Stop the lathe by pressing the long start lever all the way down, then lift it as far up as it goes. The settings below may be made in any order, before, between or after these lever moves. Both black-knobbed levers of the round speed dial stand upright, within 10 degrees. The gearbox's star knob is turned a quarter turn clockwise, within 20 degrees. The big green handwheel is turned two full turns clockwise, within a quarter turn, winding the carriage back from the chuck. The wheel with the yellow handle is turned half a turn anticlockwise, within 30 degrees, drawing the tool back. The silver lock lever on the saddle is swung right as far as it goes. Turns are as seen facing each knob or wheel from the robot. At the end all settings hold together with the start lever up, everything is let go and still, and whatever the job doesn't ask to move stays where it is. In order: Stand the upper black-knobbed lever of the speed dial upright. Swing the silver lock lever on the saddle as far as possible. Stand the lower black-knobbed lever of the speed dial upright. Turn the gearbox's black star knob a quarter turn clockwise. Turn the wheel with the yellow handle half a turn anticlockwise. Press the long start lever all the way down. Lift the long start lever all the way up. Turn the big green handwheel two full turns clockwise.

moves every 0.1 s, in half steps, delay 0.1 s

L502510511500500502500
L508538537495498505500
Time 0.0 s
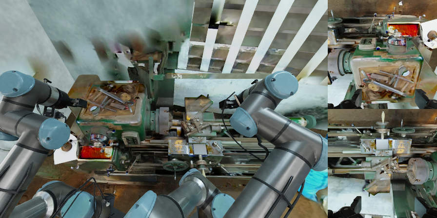C550 R576637369499588548400498502087 L394637374500587549400498503088

L518584574491494512500
L530642613485492523500
L542702641480490532500
L535674617484492527500
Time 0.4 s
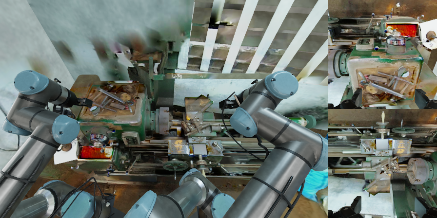C550 R576637369499588548400498502087 L396645382495589546400494501088

L543714620482492535500
L546750615483492541500
L535708588486494534500
L538744578486494542500
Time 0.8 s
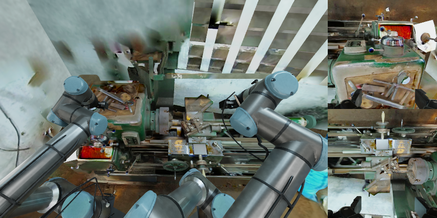C550 R576637369499588548400498502087 L401670397481590539402480499088

L533768561487496548500
L523716542491498539500
L519734527492498545500
L510734508494502546500
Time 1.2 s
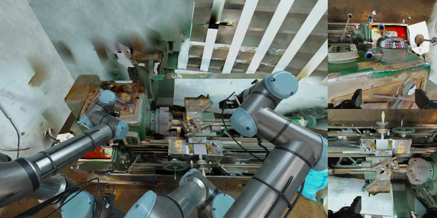C550 R576637369499588548400498502087 L405699406464587533407463498088

L501738494495504550500
L494722482497506549500
L487686475499506543500
L487636475501506533500
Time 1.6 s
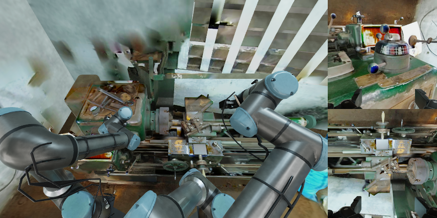C550 R576637369499588548400498502087 L406727406448579532416445500088

L488586479501504521500
L493550486501502513500
L495526493501502506500
L497512495
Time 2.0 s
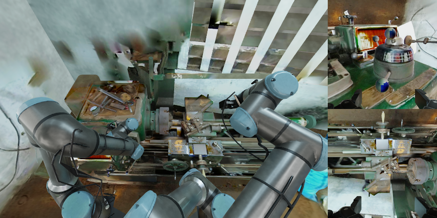C550 R576637369499588548400498502087 L405739404441573533422437501088

L498506498
L498504498
hold
hold
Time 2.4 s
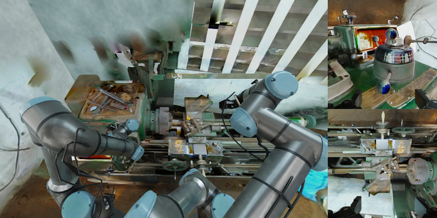C550 R576637369499588548400498502087 L404740404440573533423436501088

R505504503
R521514517498504502500
R543532534495508503500
R573556558492514506500
R601586580490518508500
R625618600487524511500
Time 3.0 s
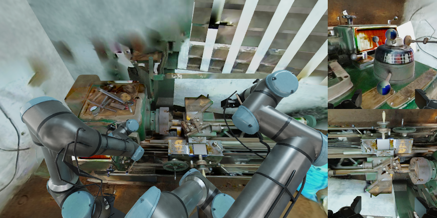C550 R581640373499589546400496505087 L404741404440573533423436502088

R642654616483528513500
R654692627480534514500
R619658599485528511500
R619688599483530511500
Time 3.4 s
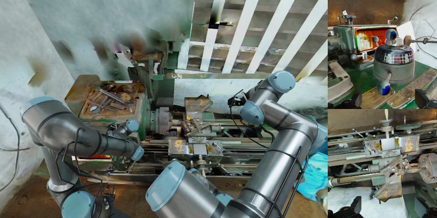C550 R597656386500591541402492517087 L404741403440573533423436502088

R617720598481534510500
R592682576486526507500
R593724576484530509500
R587760571482534508500
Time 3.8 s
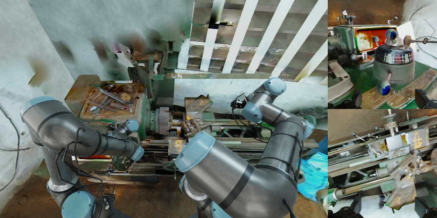C550 R611679397501594534405490530087 L404741403440573533423436502088

R566714554484528507500
R561752547482532506500
R550782534480536506500
R536730522485528505500
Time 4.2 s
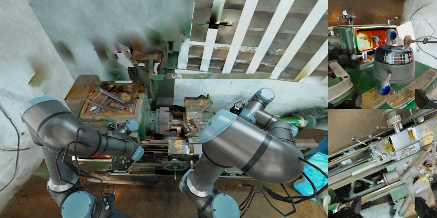C550 R620707405502596528410489542087 L404741403440573533423436502088

R526760512483532504500
R512778494483534504500
R504724491485528503500
R493742476485530503500
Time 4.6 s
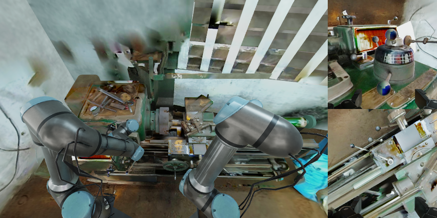C550 R624739407503598520417491555087 L404741403440573533423436502088

R482748461485530503500
R471760446484532500500
R474704453487526501500
R465694445488524499500
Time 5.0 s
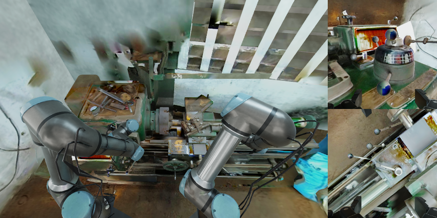C550 R623768403504599514425494565087 L404741403440573533423436502088

R462676442488522499500
R460664440488522499500
R462642442490518500500
R469606454492514498500
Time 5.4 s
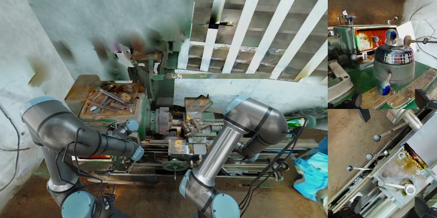C550 R619790397505599508431498573087 L404741403440573533423436502088

R478570468496510499500
R486540480498506500500
R492520488
R495510493
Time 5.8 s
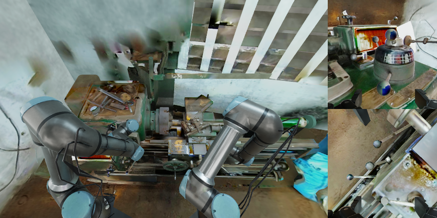C550 R616800393506600506435500576087 L404741403440573533423436502088

R499506496
R498504498
hold
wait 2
R500514500498500500460 L493508505500500500478
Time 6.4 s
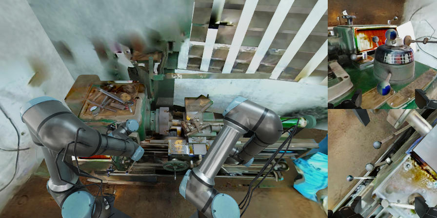C550 R616801392506600506435500576087 L404741403440573533423436502088

R500524500498500500460 L488518510500500500478
R502536500500500500460 L480526514500500500478
R503542503 L476532517
R503546503500500500460 L473534519500500500488
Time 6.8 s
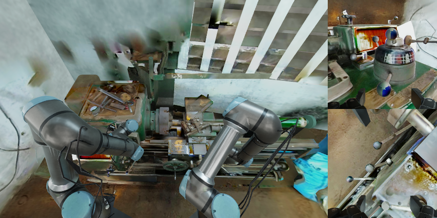C550 R615803392506600505435500576068 L403742404440573533423436502072

R503548503500500500460 L471536520
R503548503500500500460 L471536520
R503546503500500500460 L473534519
R503546503500500500461 L476532517
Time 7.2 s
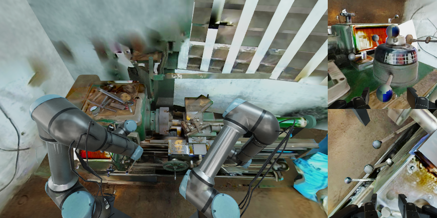C550 R616809392506600505435500576032 L400746407440573533423436502066

R503538503500500500475 L475516513498500498500
R502532502500500500489 L475500509499500494500
R507522506500496500493 L472486506499500487500
R511514507500490500500 L470476504499500485500
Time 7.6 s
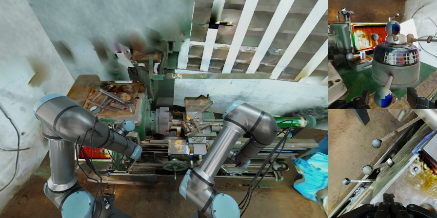C550 R616814392506600505435500576001 L397749408441574533422437502066

R517508508500486500500 L467470501500500484500
R519504508500484500500 L464470498500500484500
R521502509500482500500 L462468496500500484500
R521500509500482500500 L460468495500500484500
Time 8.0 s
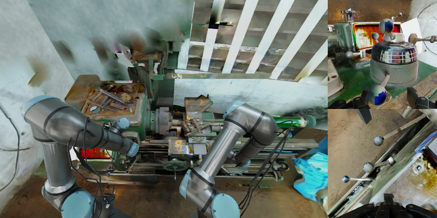C550 R617815393506600505432500573000 L394745409446578533418443502066

R520500511500480500500 L460468495500500484500
R526500514500474500500 L460470495500500484500
R532500520500470500500 L458472495500500482500
R535500524502464500500 L458474497498500483500
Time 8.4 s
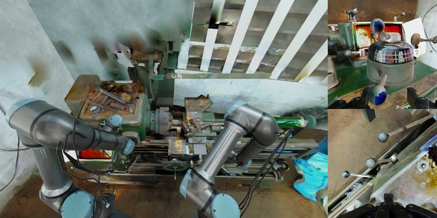C550 R620815394505600506426500567001 L390741409452581534414449502066

R535500526502466500500 L456476496498500483500
R531500527502466500500 L456478496498500483500
R527500527500470500500 L455478498500500482500
R525500526500470500500 L455478500500500482500
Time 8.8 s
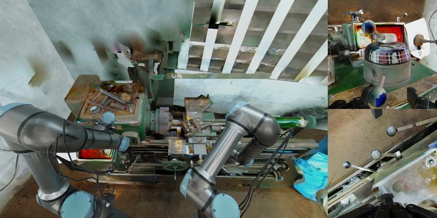C550 R623815397504600507417500556001 L385738409458585533411455502066

R523500524500472500500 L457478501500498482500
R524500528500470500500 L457480501500498484500
R524498532500466500500 L454482502500500484500
R525498536500462500500 L454482502500500484500
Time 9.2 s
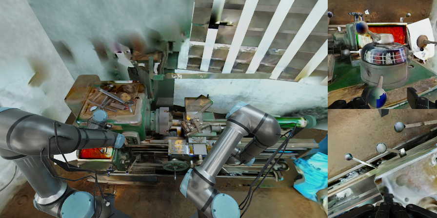C550 R626815400503600507411500545001 L380736409465588533407462502066

R521498542500460500500 L452484502500500484500
R520500546500458500500 L452486502500500482500
R518500547502456500500 L452486502500500482500
R514500540502464500500 L451490501500500482500
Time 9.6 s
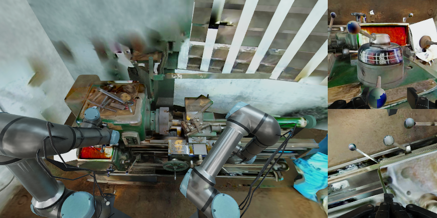C550 R629815404502600507405500530001 L374734409472590532405469502066

R509500531502472500500 L451492501500500482500
R505500524500480500500 L451494501502500484500
R504500517500486500500 L451496501502500484500
R503500515500488500500 L451498501500500484500
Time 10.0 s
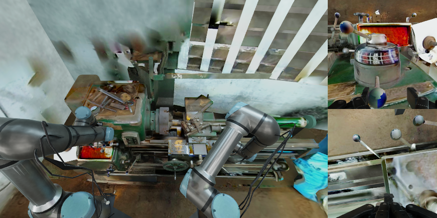C550 R630815408501600508402500517001 L369733409479592532403477502066

R501500515500488500500 L451500501500500484500
R501498513500490500500 L452500502500500484500
R501498513500490500500 L467502491499500487500
R502498511500492500500 L483506478500500492500
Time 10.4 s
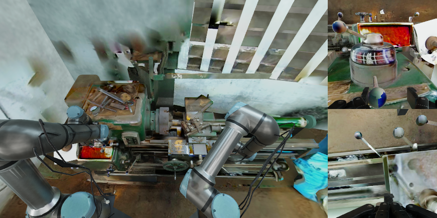C550 R630815410501600508401500513001 L363732409485593533401483502066

R502500511500494500500 L497508467
R502500511500494500500 L507510461
R502498511502494498500 L510512455
R500492500 L516516456499500504500
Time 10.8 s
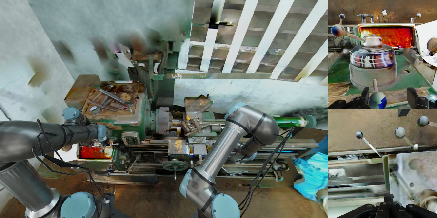C550 R630815410500600507401499510001 L362733406487594533401486502066

R498486489 L521520460500500508500
R497480479 L523522460499500512500
R497476469 L527524463499500514500
R496476462 L527524463498500516500
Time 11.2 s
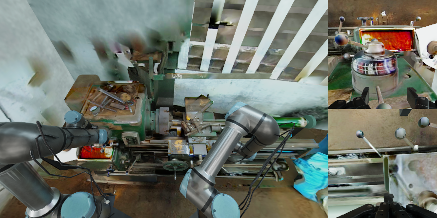C550 R630815409501600508400500508001 L364735402485593533401483502066

R497476460500500502500 L527524463500500518500
R497476458 L527524463500500518500
R491480459501500506500 L528526465499500520500
R487484458504500509500 L530526468499500520500
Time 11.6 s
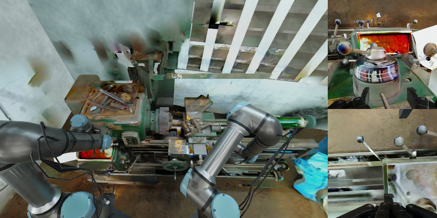C550 R629812404500600508400499508001 L367737398478592533403476502066

R483488459505500513500 L530528468499500522500
R480490461505500515500 L529530470499500522500
R480492463505500515500 L527530471499500522500
R478492462505500515500 L529528472501500523500
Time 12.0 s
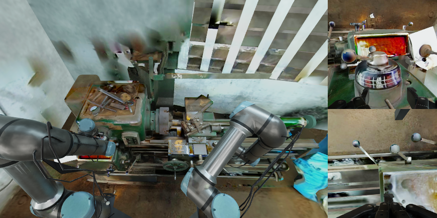C550 R627811399495599509401494508001 L371740395470590533405468502066

R476492462505500515500 L529528472501500525500
R476492460505500515500 L529528472501500525500
R476492460505500515500 L529530470501500525500
R476494460504500517500 L529530470499500524500
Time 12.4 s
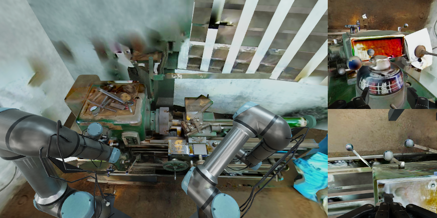C550 R624810394488599511401488508001 L375743392462586533409459502066

R478494462505500515500 L527528471499500524500
R478494462504500517500 L527528471499500524500
R476494462504500517500 L527528471499500524500
R476494460504500517500 L527528471501500525500
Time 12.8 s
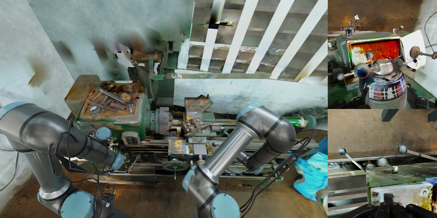C550 R621810389482597513402481508001 L379746389454582533413450502066

R476494460504500517500 L529528472501500525500
R476494460504500517500 L529528470501500525500
R478494462505502515500 L527526471499500524500
R476494462505502515500 L522528474499500524500
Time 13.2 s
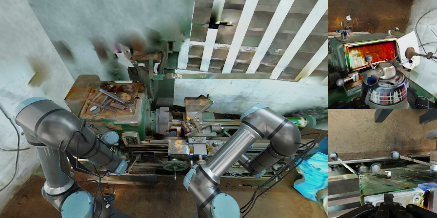C550 R618810384474596514404473508001 L382750386446577534419442501066

R476494460505502515500 L518530475499500524500
R476494460505500515500 L513532478499500524500
R478494462505500515500 L511532480501500523500
R478494462505500515500 L499532487500500518500
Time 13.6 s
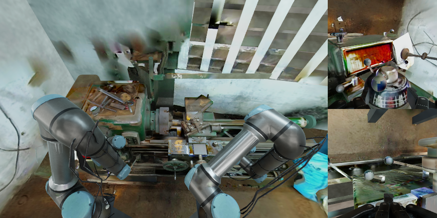C550 R615809379468593516406467508001 L385753383438571533425434501066

R478494462504500517500 L487532495499500512500
R476494460504500517500 L477532503500500508500
R476494460504500517500 L471530510
R474494459504500517500 L468530513
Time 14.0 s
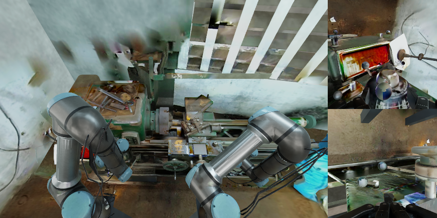C550 R612809375462591518409460507001 L384757382434568533429430501066

R476494462505500515500 L468528513
R478494462505500515500 L469514509500500490500
R478494462505500515500 L470498506499500479500
R478494462505500515500 L471484502498500471500
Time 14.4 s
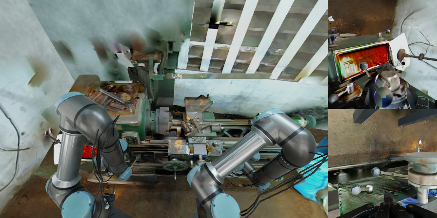C550 R609809370456588519411454506001 L381760384434568533428430501066

R478494462505500515500 L469476499498500465500
R476496462505500515500 L466472496498500463500
R476496462504500517500 L464470496499500461500
R474496459504500517500 L462472496501500461500
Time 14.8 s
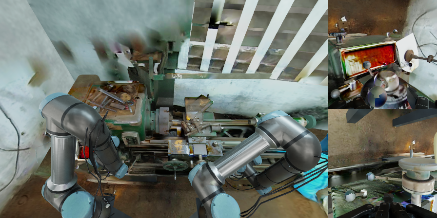C550 R606808365450584521415448505001 L377758385445577533419441501066

R474496459504500517500 L458474495501500461500
R474496459502502517500 L458476495501502461500
R474496459504502517500 L456480494501502461500
R474496459504502517500 L456482494499502461500
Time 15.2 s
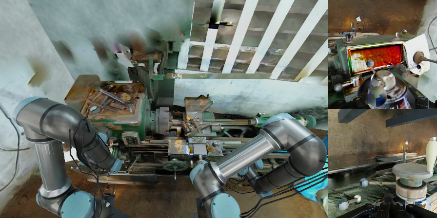C550 R603808360444580522418442504001 L373754384458585533411455501066

R474496459504500517500 L457484499500500463500
R474496461505500515500 L461486501500500465500
R474496461505500515500 L461488501500500465500
R474496459504500517500 L459492501500500465500
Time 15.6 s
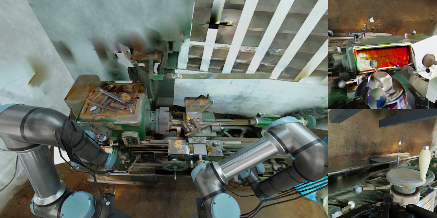C550 R600807356439576523423437504001 L368753384472590532405470502066

R474496459504500517500 L459492501500500465500
R474496461504500517500 L459494501502500466500
R476496462503500515500 L469494491506500475500
R476496462503500515500 L480494479510502482500
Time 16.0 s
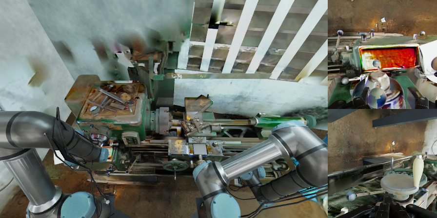C550 R597807351434571525427431503001 L363752384486594532401484502066

R477498464503500513500 L489494469515502487500
R480498469503500513500 L495496460518502492500
R482498471504500511500 L496500452518502494500
R485498476502500511500 L498500452517502496500
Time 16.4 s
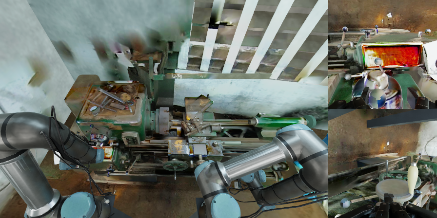C550 R595806347430567526431427502001 L361751382492592538400491502066

R486498478502500509500 L500500455517502496500
R488498481502500509500 L501500459515502495500
R488498481502500509500 L501500461513502497500
R491498486501500506500 L501500467511500496500
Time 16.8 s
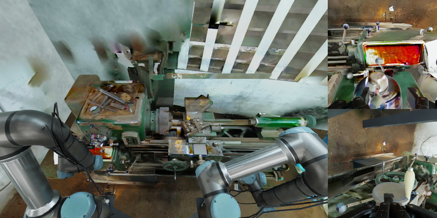C550 R593806344428564526434425501001 L361750377494589545400492502066

R487492483 L499492469513500497500
R484484478 L495484468515500495500
R479478475 L493476466518500494500
R478474470 L489472465520502494500
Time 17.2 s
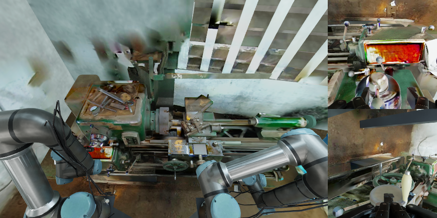C550 R591805342426562526436423501001 L361749374495586550400494502066

R479472473 L489472465520502494500
R486478478 L492478472515502495500
R491486486 L497486479509500496500
R496492491 L499494485
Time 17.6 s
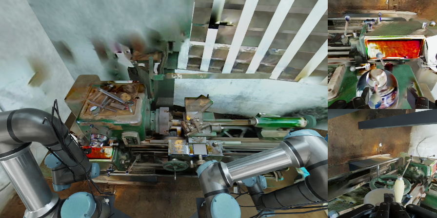C550 R589803339426562526436423501001 L360746370498582557400496502066

R499496496 L500498490
L500502492
L501502494
L501502494
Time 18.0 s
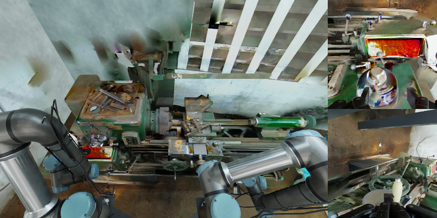C550 R588802338426562526436423501001 L360745370498581559400497502066

L501504494
L501504494
L501504494
L501504494
L501504494
L501502496
L501502496
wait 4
L499510504498502500500
L500538510493504494500
L499580520482510488500
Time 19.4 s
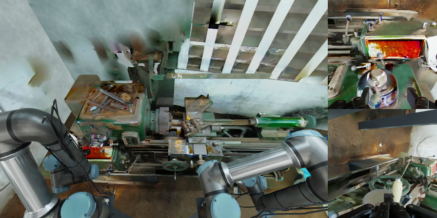C550 R588802338426562526436423501001 L360746369499582558400497502066

L499630533474514480500
L500680537464518467500
L500724535459520456500
L500758527457522445500
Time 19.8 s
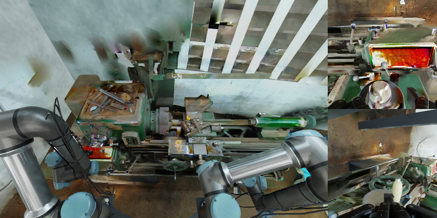C550 R588802338426562526436423501001 L360760371508587549400506507066

L500706516467516454500
L503718505469514446500
L506724493471510438500
L508742481473506428500
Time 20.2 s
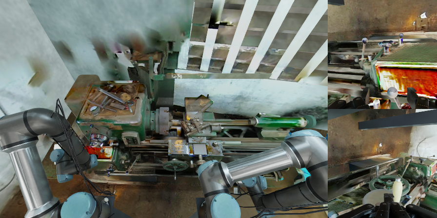C550 R588802338426562526436423501001 L360788373530589533405528512066

L512748472477502421500
L514738464481496420500
L515714460489490424500
L515684460493486433500
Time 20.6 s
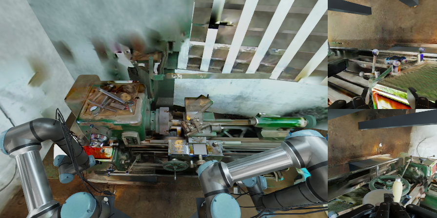C550 R588802338426562526436423501001 L362817370558579523418557508066

L512648466496484444500
L508606475499486459500
L504568484500490473500
L501538494500494484500
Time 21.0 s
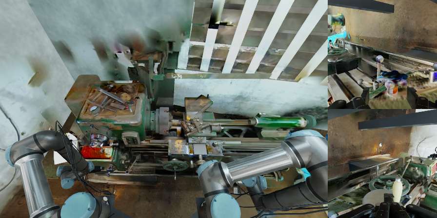C550 R588802338426562526436423501001 L364836365574563525435576502066

L498520500500498492500
L498510502
L497504503
L497502503
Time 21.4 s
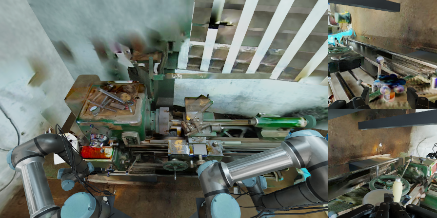C550 R588802338426562526436423501001 L364839364577559526439579501066

L497502503
L497500505
L497500505
L497500505
L497500505
L497500505
L497500505
L497500503
hold
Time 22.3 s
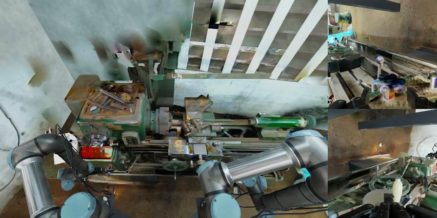C550 R588802338426562526436423501001 L364839365577559526439579501066

hold
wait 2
L505510505500500492500
L510518510500500482500
L515526514499502475500
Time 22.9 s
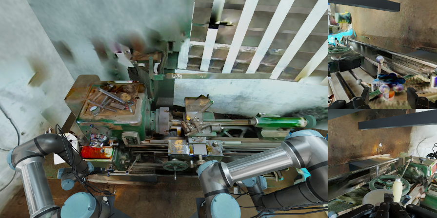C550 R588802338426562526436423501001 L364839365577558526440580501066

L521530515498502471500
L523532515499502469500
L525534516497502469500
L531532515497502477500
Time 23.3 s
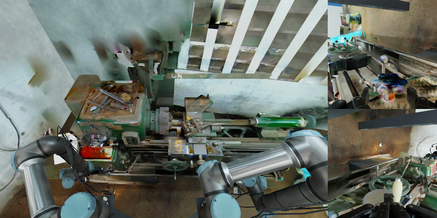C550 R588802338426562526436423501001 L366843367584549525449586501066

L536530514497500485500
L534524512500500492500
L529512509499500512500
L523502505501500531500
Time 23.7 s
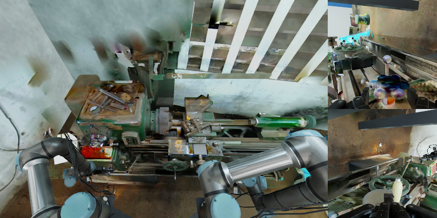C550 R588802338426562526436423501001 L370846369587543524456590501066

L520492501500500547500
L517486498501500560500
L515484499502498566500
L511484498501498568500
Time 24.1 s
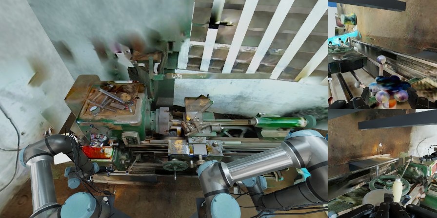C550 R588802338426562526436423501001 L372847369579557524441581502066

L511484498501498568500
L513486499501498568500
L513488499501498568500
L513488499501498568500
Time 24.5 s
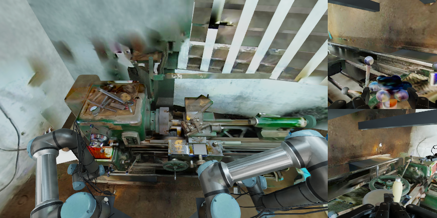C550 R588802338426562526436423501001 L373846369559577524420560502066

L515488499503498568500
L515490497503500568500
L515490497503500568500
L515494495503500568500
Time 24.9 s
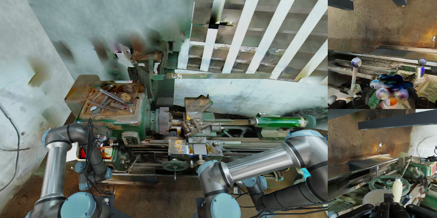C550 R588802338426562526436423501001 L375845370534591525406534502066

L515494495501500568500
L515496495501498568500
L513498495501498570500
L513498495503498570500
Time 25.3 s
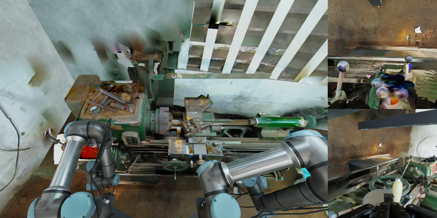C550 R588802338426562526436423501001 L376845370506597525400506502066

L513500495503500568500
L513500495503500568500
L510488492503500552500
L508476490500500535500
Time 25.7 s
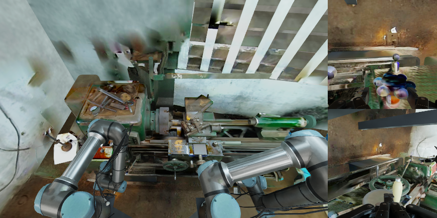C550 R588802338426562526436423501001 L378845370479594526403478502066

L509464488497498530500
L511458486493496529500
L515456489491494533500
L519456490488492542500
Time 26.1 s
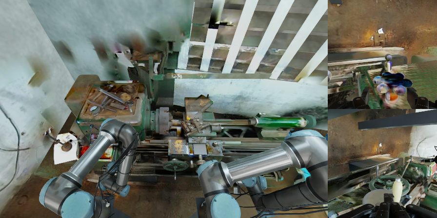C550 R588802338426562526436423501001 L380842369465590525407464501066

L521458490485490550500
L522460493483488558500
L524460493482488563500
L522462495482488560500
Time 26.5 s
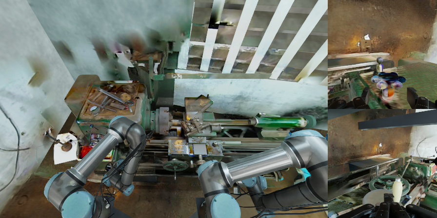C550 R588802338426562526436423501001 L382838368447583517416446501066

L524466501486490554500
L518472502491492539500
L512480503494496525500
L508488502497498514500
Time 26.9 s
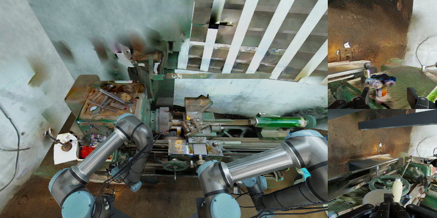C550 R588802338426562526436423501001 L384834367429570509430429501066

L504494501499498506500
L502496500
hold
hold
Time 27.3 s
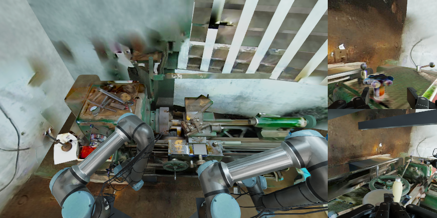C550 R588802338426562526436423501001 L385833367426567508433426502066

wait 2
L510508502502502502500
L532530505500504508500
L562560506503508515500
L596590503505514524500
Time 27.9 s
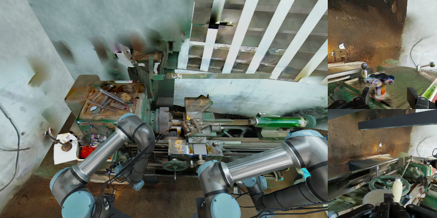C550 R588802338426562526436423501001 L387834367426567508433425502066

L624612497509518533500
L641624491512524538500
L648624482517528541500
L641614476520528539500
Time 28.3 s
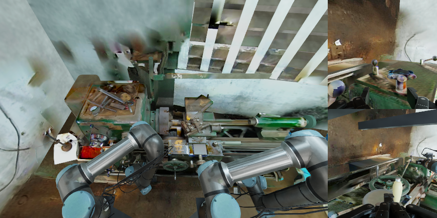C550 R588802338426562526436423501001 L400847368419557515443418503066

L623594474521528535500
L591570478519522527500
L559544483512516519500
L533526489508510510500
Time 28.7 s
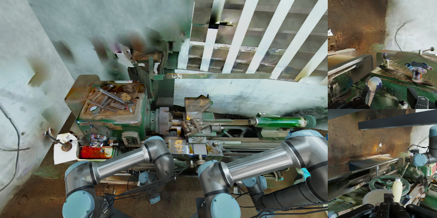C550 R588802338426562526436423501001 L416858365414543528456410502066

L516514493505506505500
L505508497
L500504498
hold
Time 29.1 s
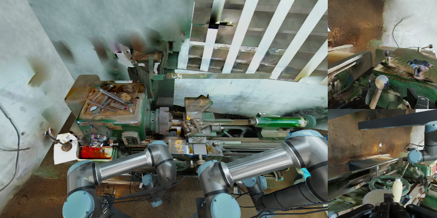C550 R588802338426562526436423501001 L419861364414540532458409501066

hold
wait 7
R491506502 L491506504500500502500
R482514506 L482512508499500504500
R475520509 L473518510499500506500
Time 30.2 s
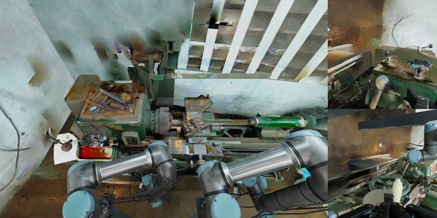C550 R588802338426562526436423501001 L418861364414539532459409501066

R467526511 L466522513501500506500
R464528512 L464526514500500508500
R462528512 L462526516500500508500
R462530512 L460526515500500508500
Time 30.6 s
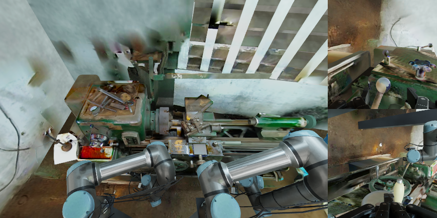C550 R585805339426562526436423501001 L415864366413537532461408501066

R462528512 L462526514501498506500
R461518510 L462526514499498506500
R457508507 L464528514
R456500504 L466532513
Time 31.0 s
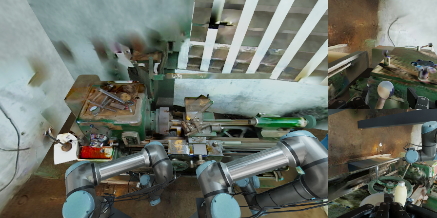C550 R581808341426562526436423501001 L410867367412534532464407501066

R454494502 L470536514
R452494502 L478540507
R451494501 L485542503
R449494501 L490544500
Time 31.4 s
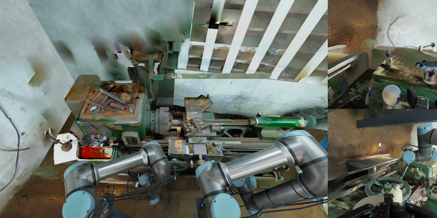C550 R576808341427562526435424501001 L407871369411534532465406501066

R447494500 L495546495
R449496499 L498546491
R449498499 L500548490
R451504499 L502548490
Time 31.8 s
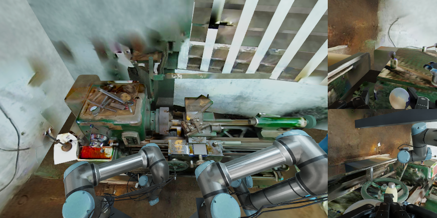C550 R570807341426562526435424501000 L406876368411533532465406501066

R451508501 L502548490
R451512501 L502548492
R457520501 L502548492
R461526499 L502548492
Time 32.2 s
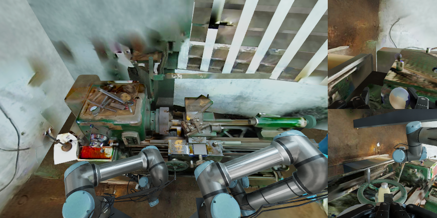C550 R564808341426562526435424501001 L406882367411533532465406501066

R467532499 L501548494
R473536500 L503548495
R482542500 L503546497
R487546501 L502538498
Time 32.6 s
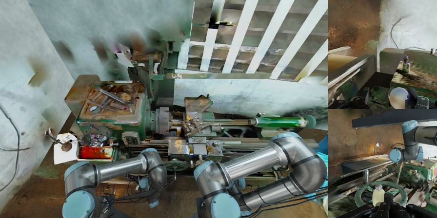C550 R560811341426562526436423501000 L406888366411533532465406501066

R492548500 L502530498
R496548501 L502522500
R500548500 L502514500
R502548500 L502508500
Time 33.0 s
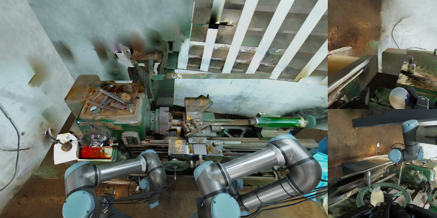C550 R559817341426562526436423501000 L406892366411533532465406501066

R510546500 L498494500
R516546500 L496480501
R522544501 L492470500
R529538498 L487460501
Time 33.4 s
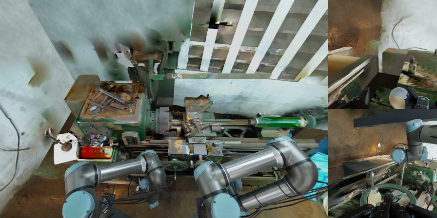C550 R559822341426562526436423501000 L406892366411534532465406501066

R537532500 L484456500
R541526499 L484454500
R546518498 L487452501
R548512498 L492450500
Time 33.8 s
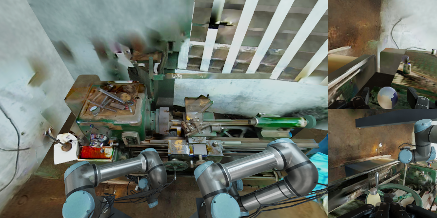C550 R563826341426562526436423501000 L404887366411534532465406501066

R548508498 L494450501
R550502497 L495450503
R550498495 L497450503
R551494491 L497448505
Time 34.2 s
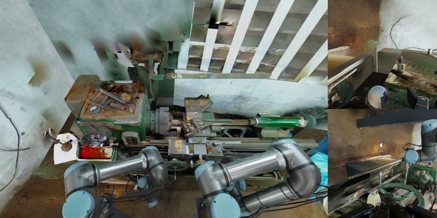C550 R568827341426562526436423501000 L404882366411534532465407501066

R547486490 L496448507
R543482489 L496448509
R538476488 L497448512
R536472488 L497446512
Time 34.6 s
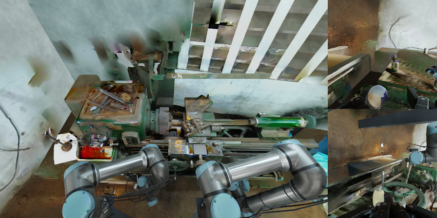C550 R573826340426562526436423501000 L404876367411534532464407501066

R534470487 L497446512
R531468489 L497446514
R529470488 L497448512
R529470488500500500540 L497458512
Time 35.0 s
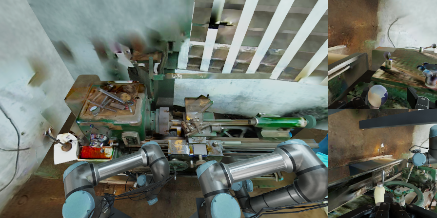C550 R577822339426562526436423501000 L404870369411534531464407501066

R529470488500500500540 L496466509
R529470488500500500540 L497476505
R529468488500500500540 L497484503
R523476491500500500540 L507492497502502502500
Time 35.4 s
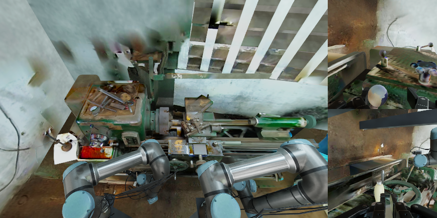C550 R581819337426562526436423501020 L404867370411534532464407501066

R516482493500502500540 L518498492
R509490496500502500540 L528500486
R505494497500500500540 L532502478505510497500
R502498498500500500539 L534502475508520492500
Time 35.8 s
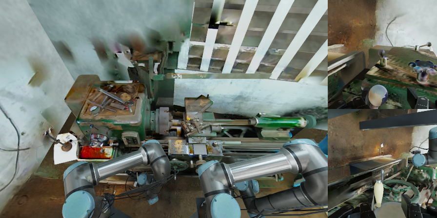C550 R583817336426562527436423501056 L405866369411533533465406501066

R502498498500500500525 L531498470511526488500
R502498498500500500512 L524494466511530486500
R502500498500500500508 L516492473508524490500
L514492474508522490460
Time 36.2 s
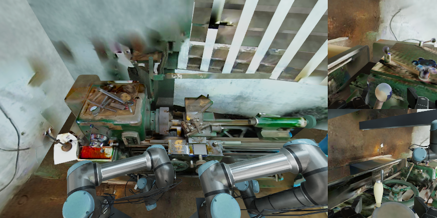C550 R583816336426562527436423501087 L410866366416535542461408500066

L512492476508522490460
L512492476510522490460
L512492476510522490490
L509492479508518492460
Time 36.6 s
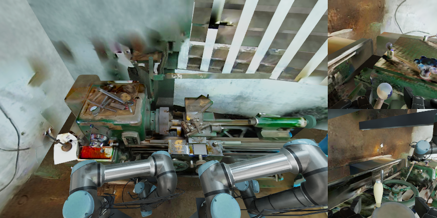C550 R583816336426562527436423501088 L412866363423537551457410501048

R507490497 L507484477508518494460
R512478494 L503476476510518494474
R518470492 L502470474510520494475
R519462490 L500464471512522494480
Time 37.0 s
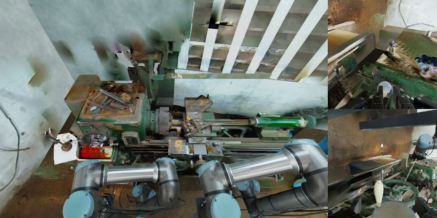C550 R584816336426562527436423501088 L414864361428538559454411501014

R519460490 L500464471512522494493
R514470491 L499472479509516496500
R508478494 L497480485505510497500
R503488497 L495486493502506498500
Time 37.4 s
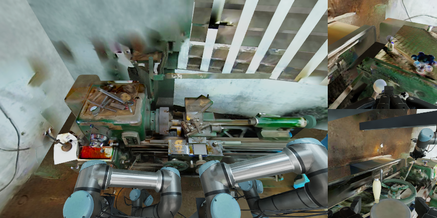C550 R586811335426562527436423501088 L414861357435537566452413501001

R500492498 L495492497
R498496500 L496494499
L496496499
L496496499
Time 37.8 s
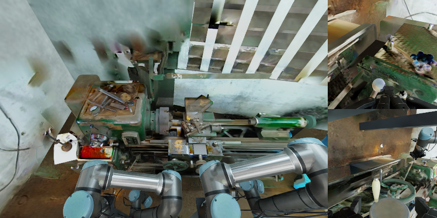C550 R587811334426562527436423501088 L414860357436537568451413501001

L494496499
L494496499
L494496499
L494496499
L496496499
L496496499
L496496499
L498498500
hold
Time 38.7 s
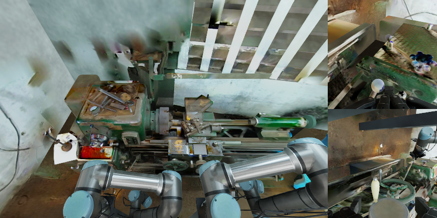C550 R586810334426562527436423501088 L414860357436537568451413501001

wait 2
L533506507504502491500
L624518524512512466500
L755522541526522428500
L746522537524522432500
L855496543537528398500
L782488531529520418500
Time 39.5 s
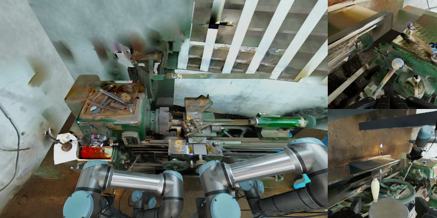C550 R586810334426562527436423501088 L434862360449543575435424499001

L714484522522514437500
L789444518530518412500
L729450513524514432500
L824394510534516397500
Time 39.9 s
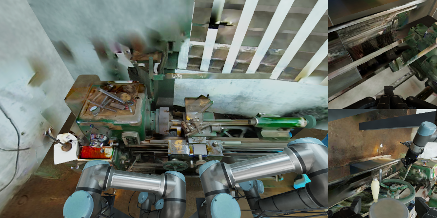C550 R586810334426562527436423501088 L466860364471547583414450498001

L755408504527512418500
L693424500520508437500
L725386495524508419500
L736358490527506410500
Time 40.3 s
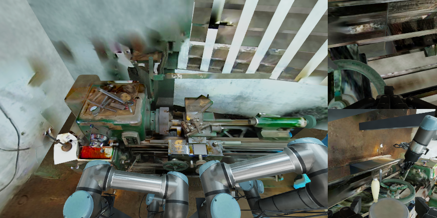C550 R586810334426562527436423501088 L497850365491543590402482499001

L699374490523506423500
L667384488519504433500
L608420492512502456500
L567448495506502473500
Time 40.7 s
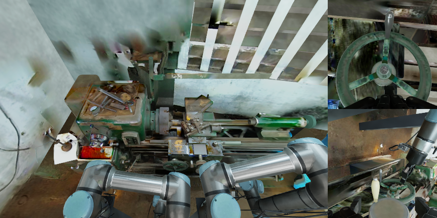C550 R586810334426562527436423501088 L520836364506535593401513501001

L540470497504500484500
L523484497502500490500
L515490497
L511494498
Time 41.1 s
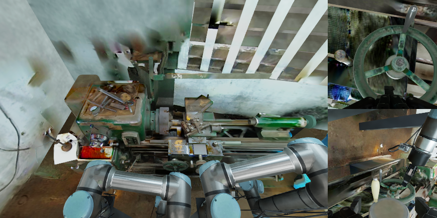C550 R586810334426562527436423501088 L526831363509532594402521502001

L508496500
L508496500
L508496500
L508496500
L506498499
L506498499
L506498499
L506498499
L506498499
L504498499
L504498501
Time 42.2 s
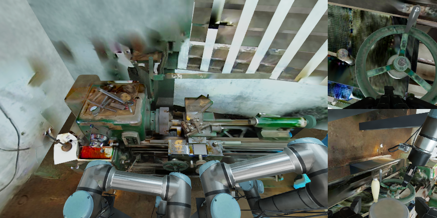C550 R586810334426562527436423501088 L527831363509532594403523502001

hold
hold
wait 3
L497502512498500491500
L497504524494502480500
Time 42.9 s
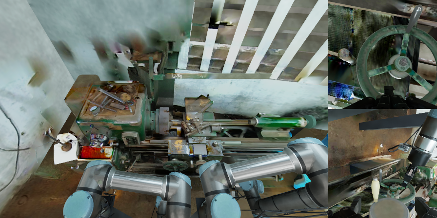C550 R586810334426562527436423501088 L527831363510532594403523502001

L497506532494502472500
L493508539491504465500
L494508544490504463500
L494508544490504463500
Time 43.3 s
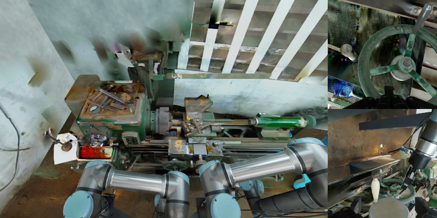C550 R586810334426562527436423501088 L528831367514533593406533502001

L496512544493502470500
L498514545495502478500
L500516545497502485500
L502516546498502489500
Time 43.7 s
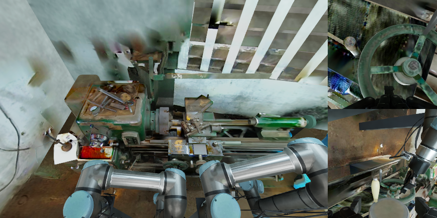C550 R586810334426562527436423501088 L528831372519534592411546502001

L504518546498502491500
L503518542497500493500
L511522531
L518526520
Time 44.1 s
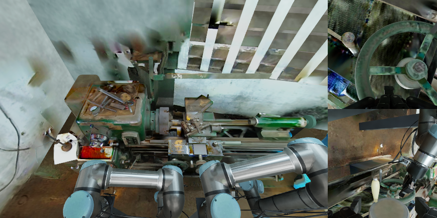C550 R586810334426562527436423501088 L528833377521534592413549502001

L526530510
L530534505
L533536501
L533538499
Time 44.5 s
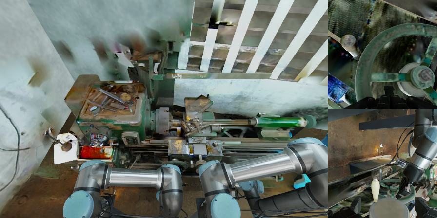C550 R586810334426562527436423501088 L531836379521534592414550501001

L533538499
L529542498
L521546497
L515550497
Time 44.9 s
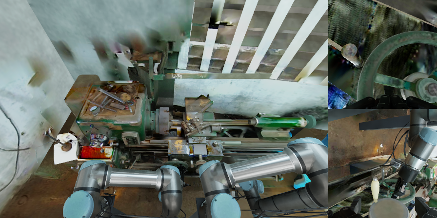C550 R586810334426562527436423501088 L535840380521534592414550501001

L511552496
L509554496
L509554498
L509556498
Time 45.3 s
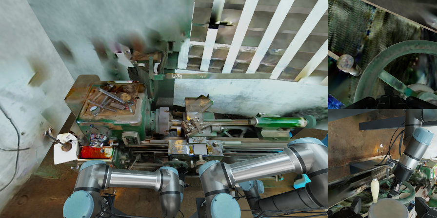C550 R586810334426562527436423501088 L537845380521534592414551501001

L507554497
L498552498
L488552497
L482550498
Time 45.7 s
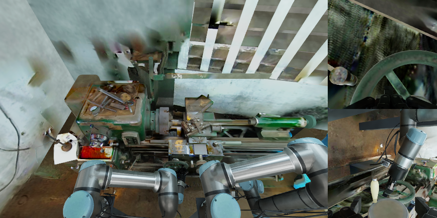C550 R586810334426562527436423501088 L539851380521534592414551501000

L476552497
L474552498
L472552498
L472550498
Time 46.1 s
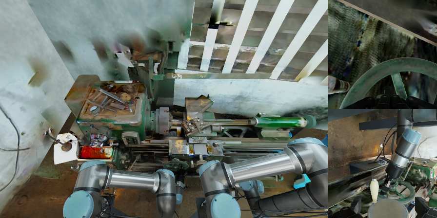C550 R586810334426562527436423501088 L537856380521534592414551501000

L466544498
L459538499
L453532500
L449528501
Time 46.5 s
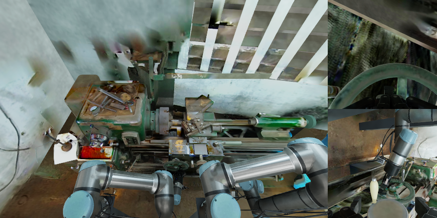C550 R586810334426562527436423501088 L534861379522534592414551501000

L447526500
L446526502
L444526502
L442518501
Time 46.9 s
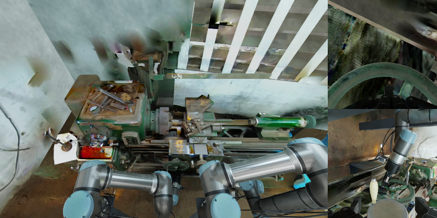C550 R586810334426562527436423501088 L529863379522534592414551502000

L442508501
L442498501
L440492501
L442488501
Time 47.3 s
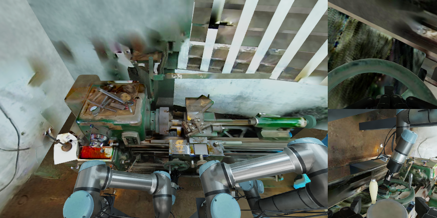C550 R586810334426562527436423501088 L523864380522534591414551502000

L447484500
L447482500
L447482500
L454476502
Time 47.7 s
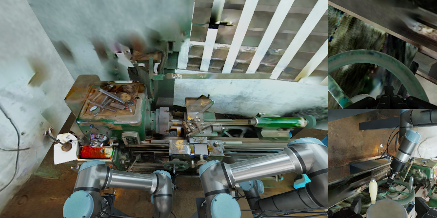C550 R586810334426562527436423501088 L517862380522534591414551502000

L461468501
L469462501
L473458500
L475456501
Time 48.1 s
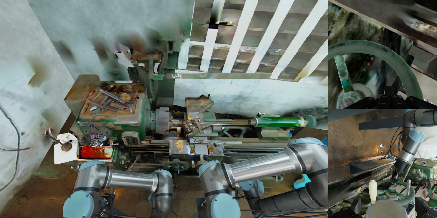C550 R586810334426562527436423501088 L513859380522534591414551502001

L475454501
L477454501
L477454501
L487454501
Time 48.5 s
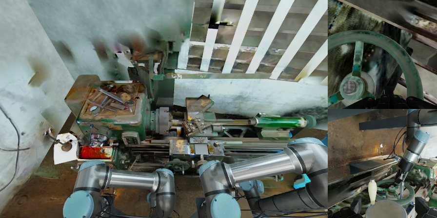C550 R586810334426562527436423501088 L511853380522534591414550501001

L496454501
L504454499
L510454500
L513454499
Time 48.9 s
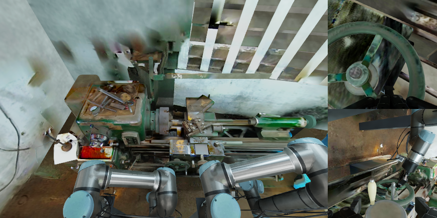C550 R586810334426562527436423501088 L510848380521534592414550501001

L515452499
L516452500
L517454498
L523460497
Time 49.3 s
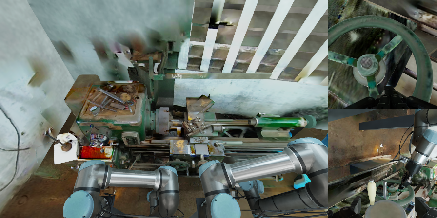C550 R586810334426562527436423501088 L512842380521534592414550501000

L530466496
L535470498
L540474497
L542476497
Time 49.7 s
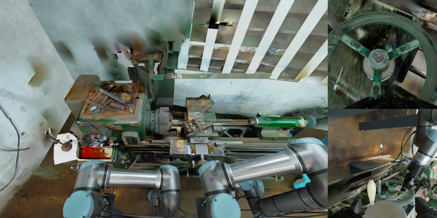C550 R586810334426562527436423501088 L515838380521534592414550501000

L544476498
L544476498
L542478497
L544486498
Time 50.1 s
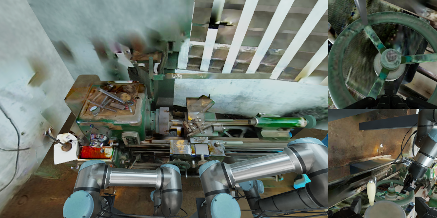C550 R586810334426562527436423501088 L520835380521534592414550501000

L546494498
L548502496
L552506497
L552508495
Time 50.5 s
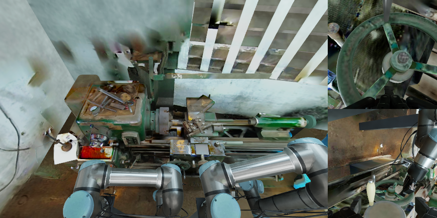C550 R586810334426562527436423501088 L525834380521534592413550501000

L552508495
L552510495
L552510495
L548518496
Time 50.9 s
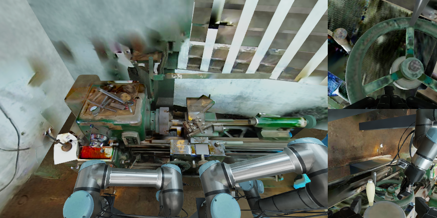C550 R586810334426562527436423501088 L531835380521534592413550501000

L542526497
L538534496
L533540497
L531542497
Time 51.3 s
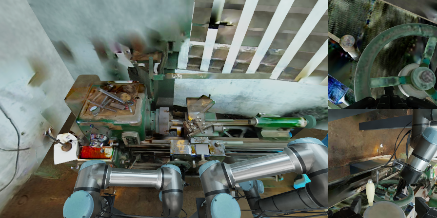C550 R586810334426562527436423501088 L537837380521534592414550501001

L531544497
L530544496
L530544496
L519546496
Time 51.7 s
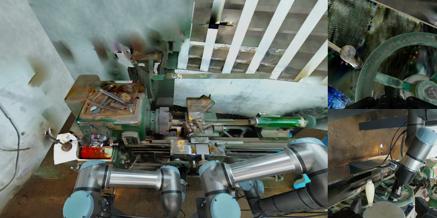C550 R586810334426562527436423501088 L541841380521534592414550501001

L511550496
L505552497
L499554496
L497556495
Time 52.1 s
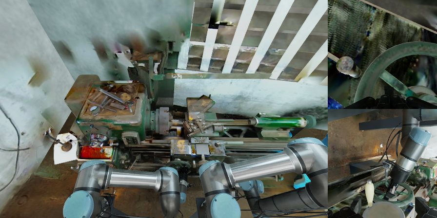C550 R586810334426562527436423501088 L543846380521534592414551501001

L495556497
L495558497
L495556497
L486552499
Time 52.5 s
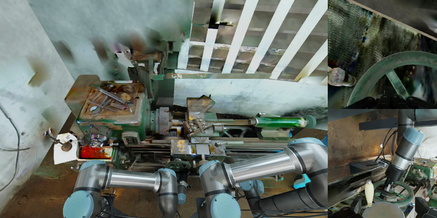C550 R586810334426562527436423501088 L543852380521534592414551501000

L476548499
L467546499
L461544499
L459542499
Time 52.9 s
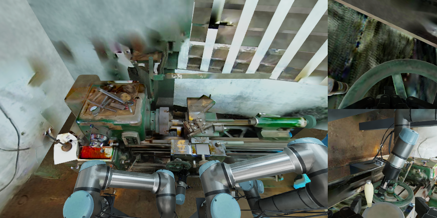C550 R586810334426562527436423501088 L541857379521534592414551501000

L457542501
L457542501
L457542501
L453532500
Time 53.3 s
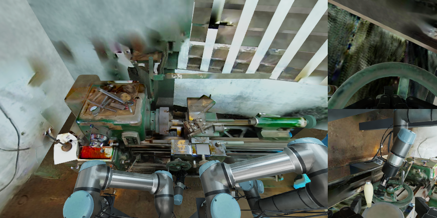C550 R586810334426562527436423501088 L537861379522534592414551502000

L451522501
L447512500
L442508501
L438506500
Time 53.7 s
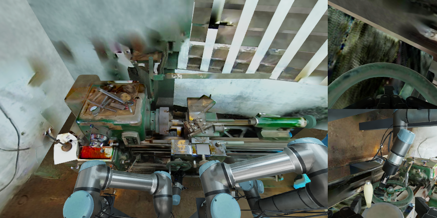C550 R586810334426562527436423501088 L533863379522534591414551502000

L438504500
L438504500
L438502500
L444492502
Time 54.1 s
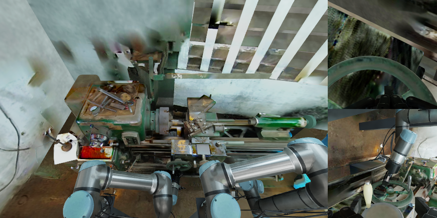C550 R586810334426562527436423501088 L527863379522534591414551502000

L451484501
L454474502
L461468501
L461464501
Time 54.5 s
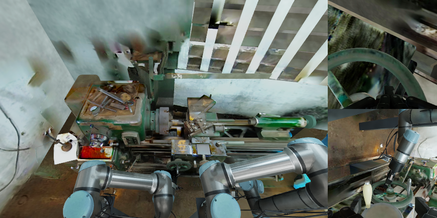C550 R586810334426562527436423501088 L522862379522534591414551502000

L461464501
L463462502
L463462502
L473460502
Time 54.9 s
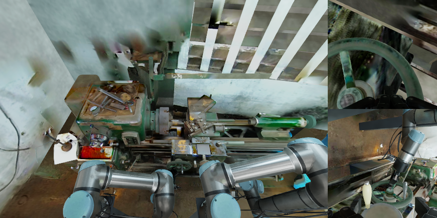C550 R586810334426562527436423501088 L518857380522534591414550502001

L482458500
L490454500
L496452499
L498450500
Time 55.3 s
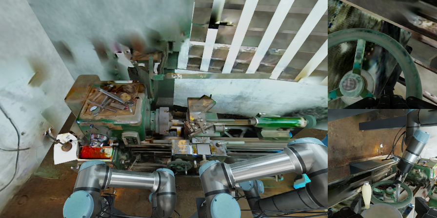C550 R586810334426562527436423501088 L515852380521534591414550501001

L500450500
L502450500
L502450500
L510454500
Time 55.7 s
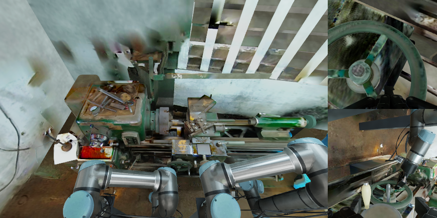C550 R586810334426562527436423501088 L516846380521534592414550501000

L516458500
L525462499
L529464498
L531466497
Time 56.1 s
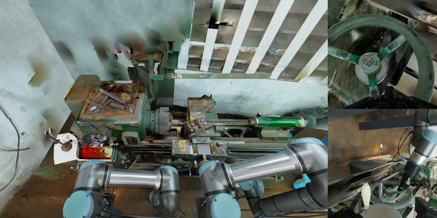C550 R586810334426562527436423501088 L517841380521534592414550501000

L533466497
L535466498
L535466498
L538474496
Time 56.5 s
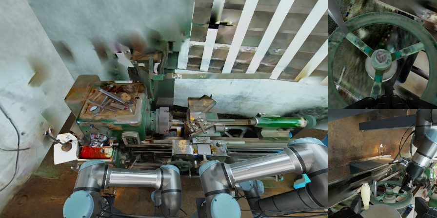C550 R586810334426562527436423501088 L522837380521534592414550501000

L542480497
L544488496
L548492496
L552494497
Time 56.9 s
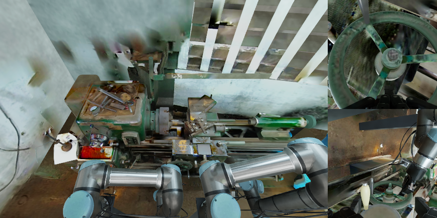C550 R586810334426562527436423501088 L526835380521534592413550501000

L554494498
L554496498
L552496497
L550504497
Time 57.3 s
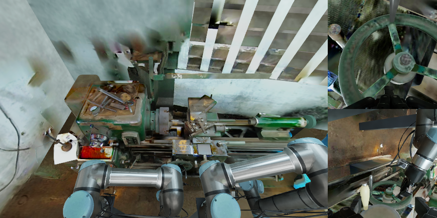C550 R586810334426562527436423501088 L532834380521534592413550501000

L550510495
L548518495
L546522494
L544528496
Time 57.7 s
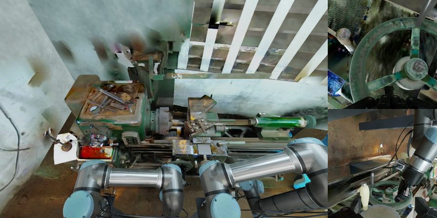C550 R586810334426562527436423501088 L538834380521534592414550501001

L540528495
L526518485
L512506476
L499496467
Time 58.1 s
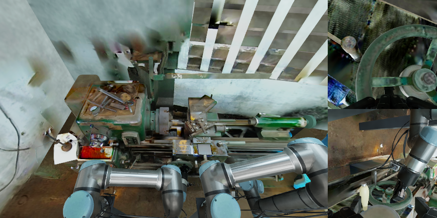C550 R586810334426562527436423501088 L542836379521534592414550501001

L490490463
L485484460
L483482459
L482482461
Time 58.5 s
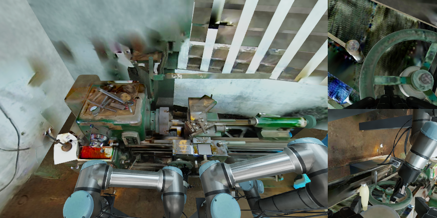C550 R586810334426562527436423501088 L542835375521534592414551501001

L484484463
L485478468502502502540
L488470473502502502540
L489464475500500502540
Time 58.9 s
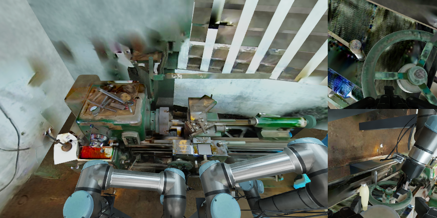C550 R586810334426562527436423501088 L541833371521534592414550502001

L491460477500500500540
L490458479500500500540
L490456479500500500540
L492462482500500502540
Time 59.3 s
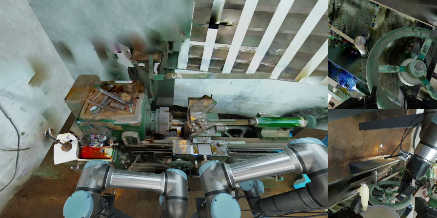C550 R586810334426562527436423501088 L540828368522534592414550502040

L493472486500500502540
L494484490500500502540
L495492495500500502529
L497498497500500502515
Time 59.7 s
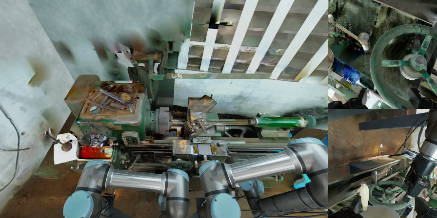C550 R586810334426562527436423501088 L539824367521534592414550502077

L497500497500500500508
hold
hold
L496500499
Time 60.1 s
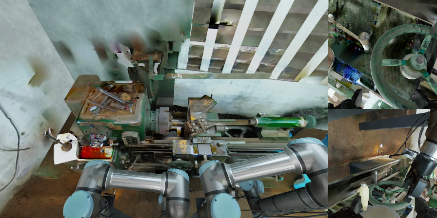C550 R586810334426562527436423501088 L539824367521534592414550501088

L496502499
L496502499
L496502499
L496502499
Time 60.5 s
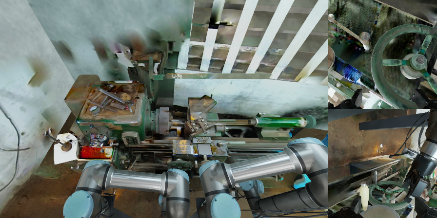C550 R586810334426562527436423501088 L539824367522534592414551501088

L496502499
L496502499
L496502499
hold
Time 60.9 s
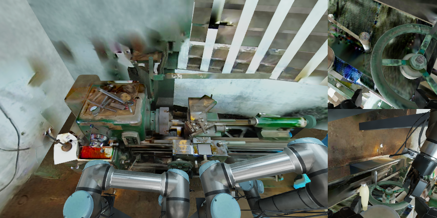C550 R586810334426562527436423501088 L539824366522534592414551502088

hold
hold
hold
hold
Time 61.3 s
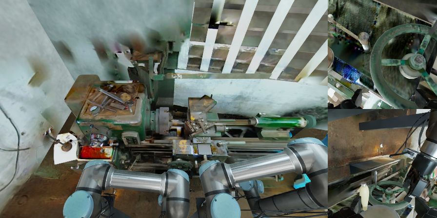C550 R586810334426562527436423501088 L539824366521534592414550502088

done
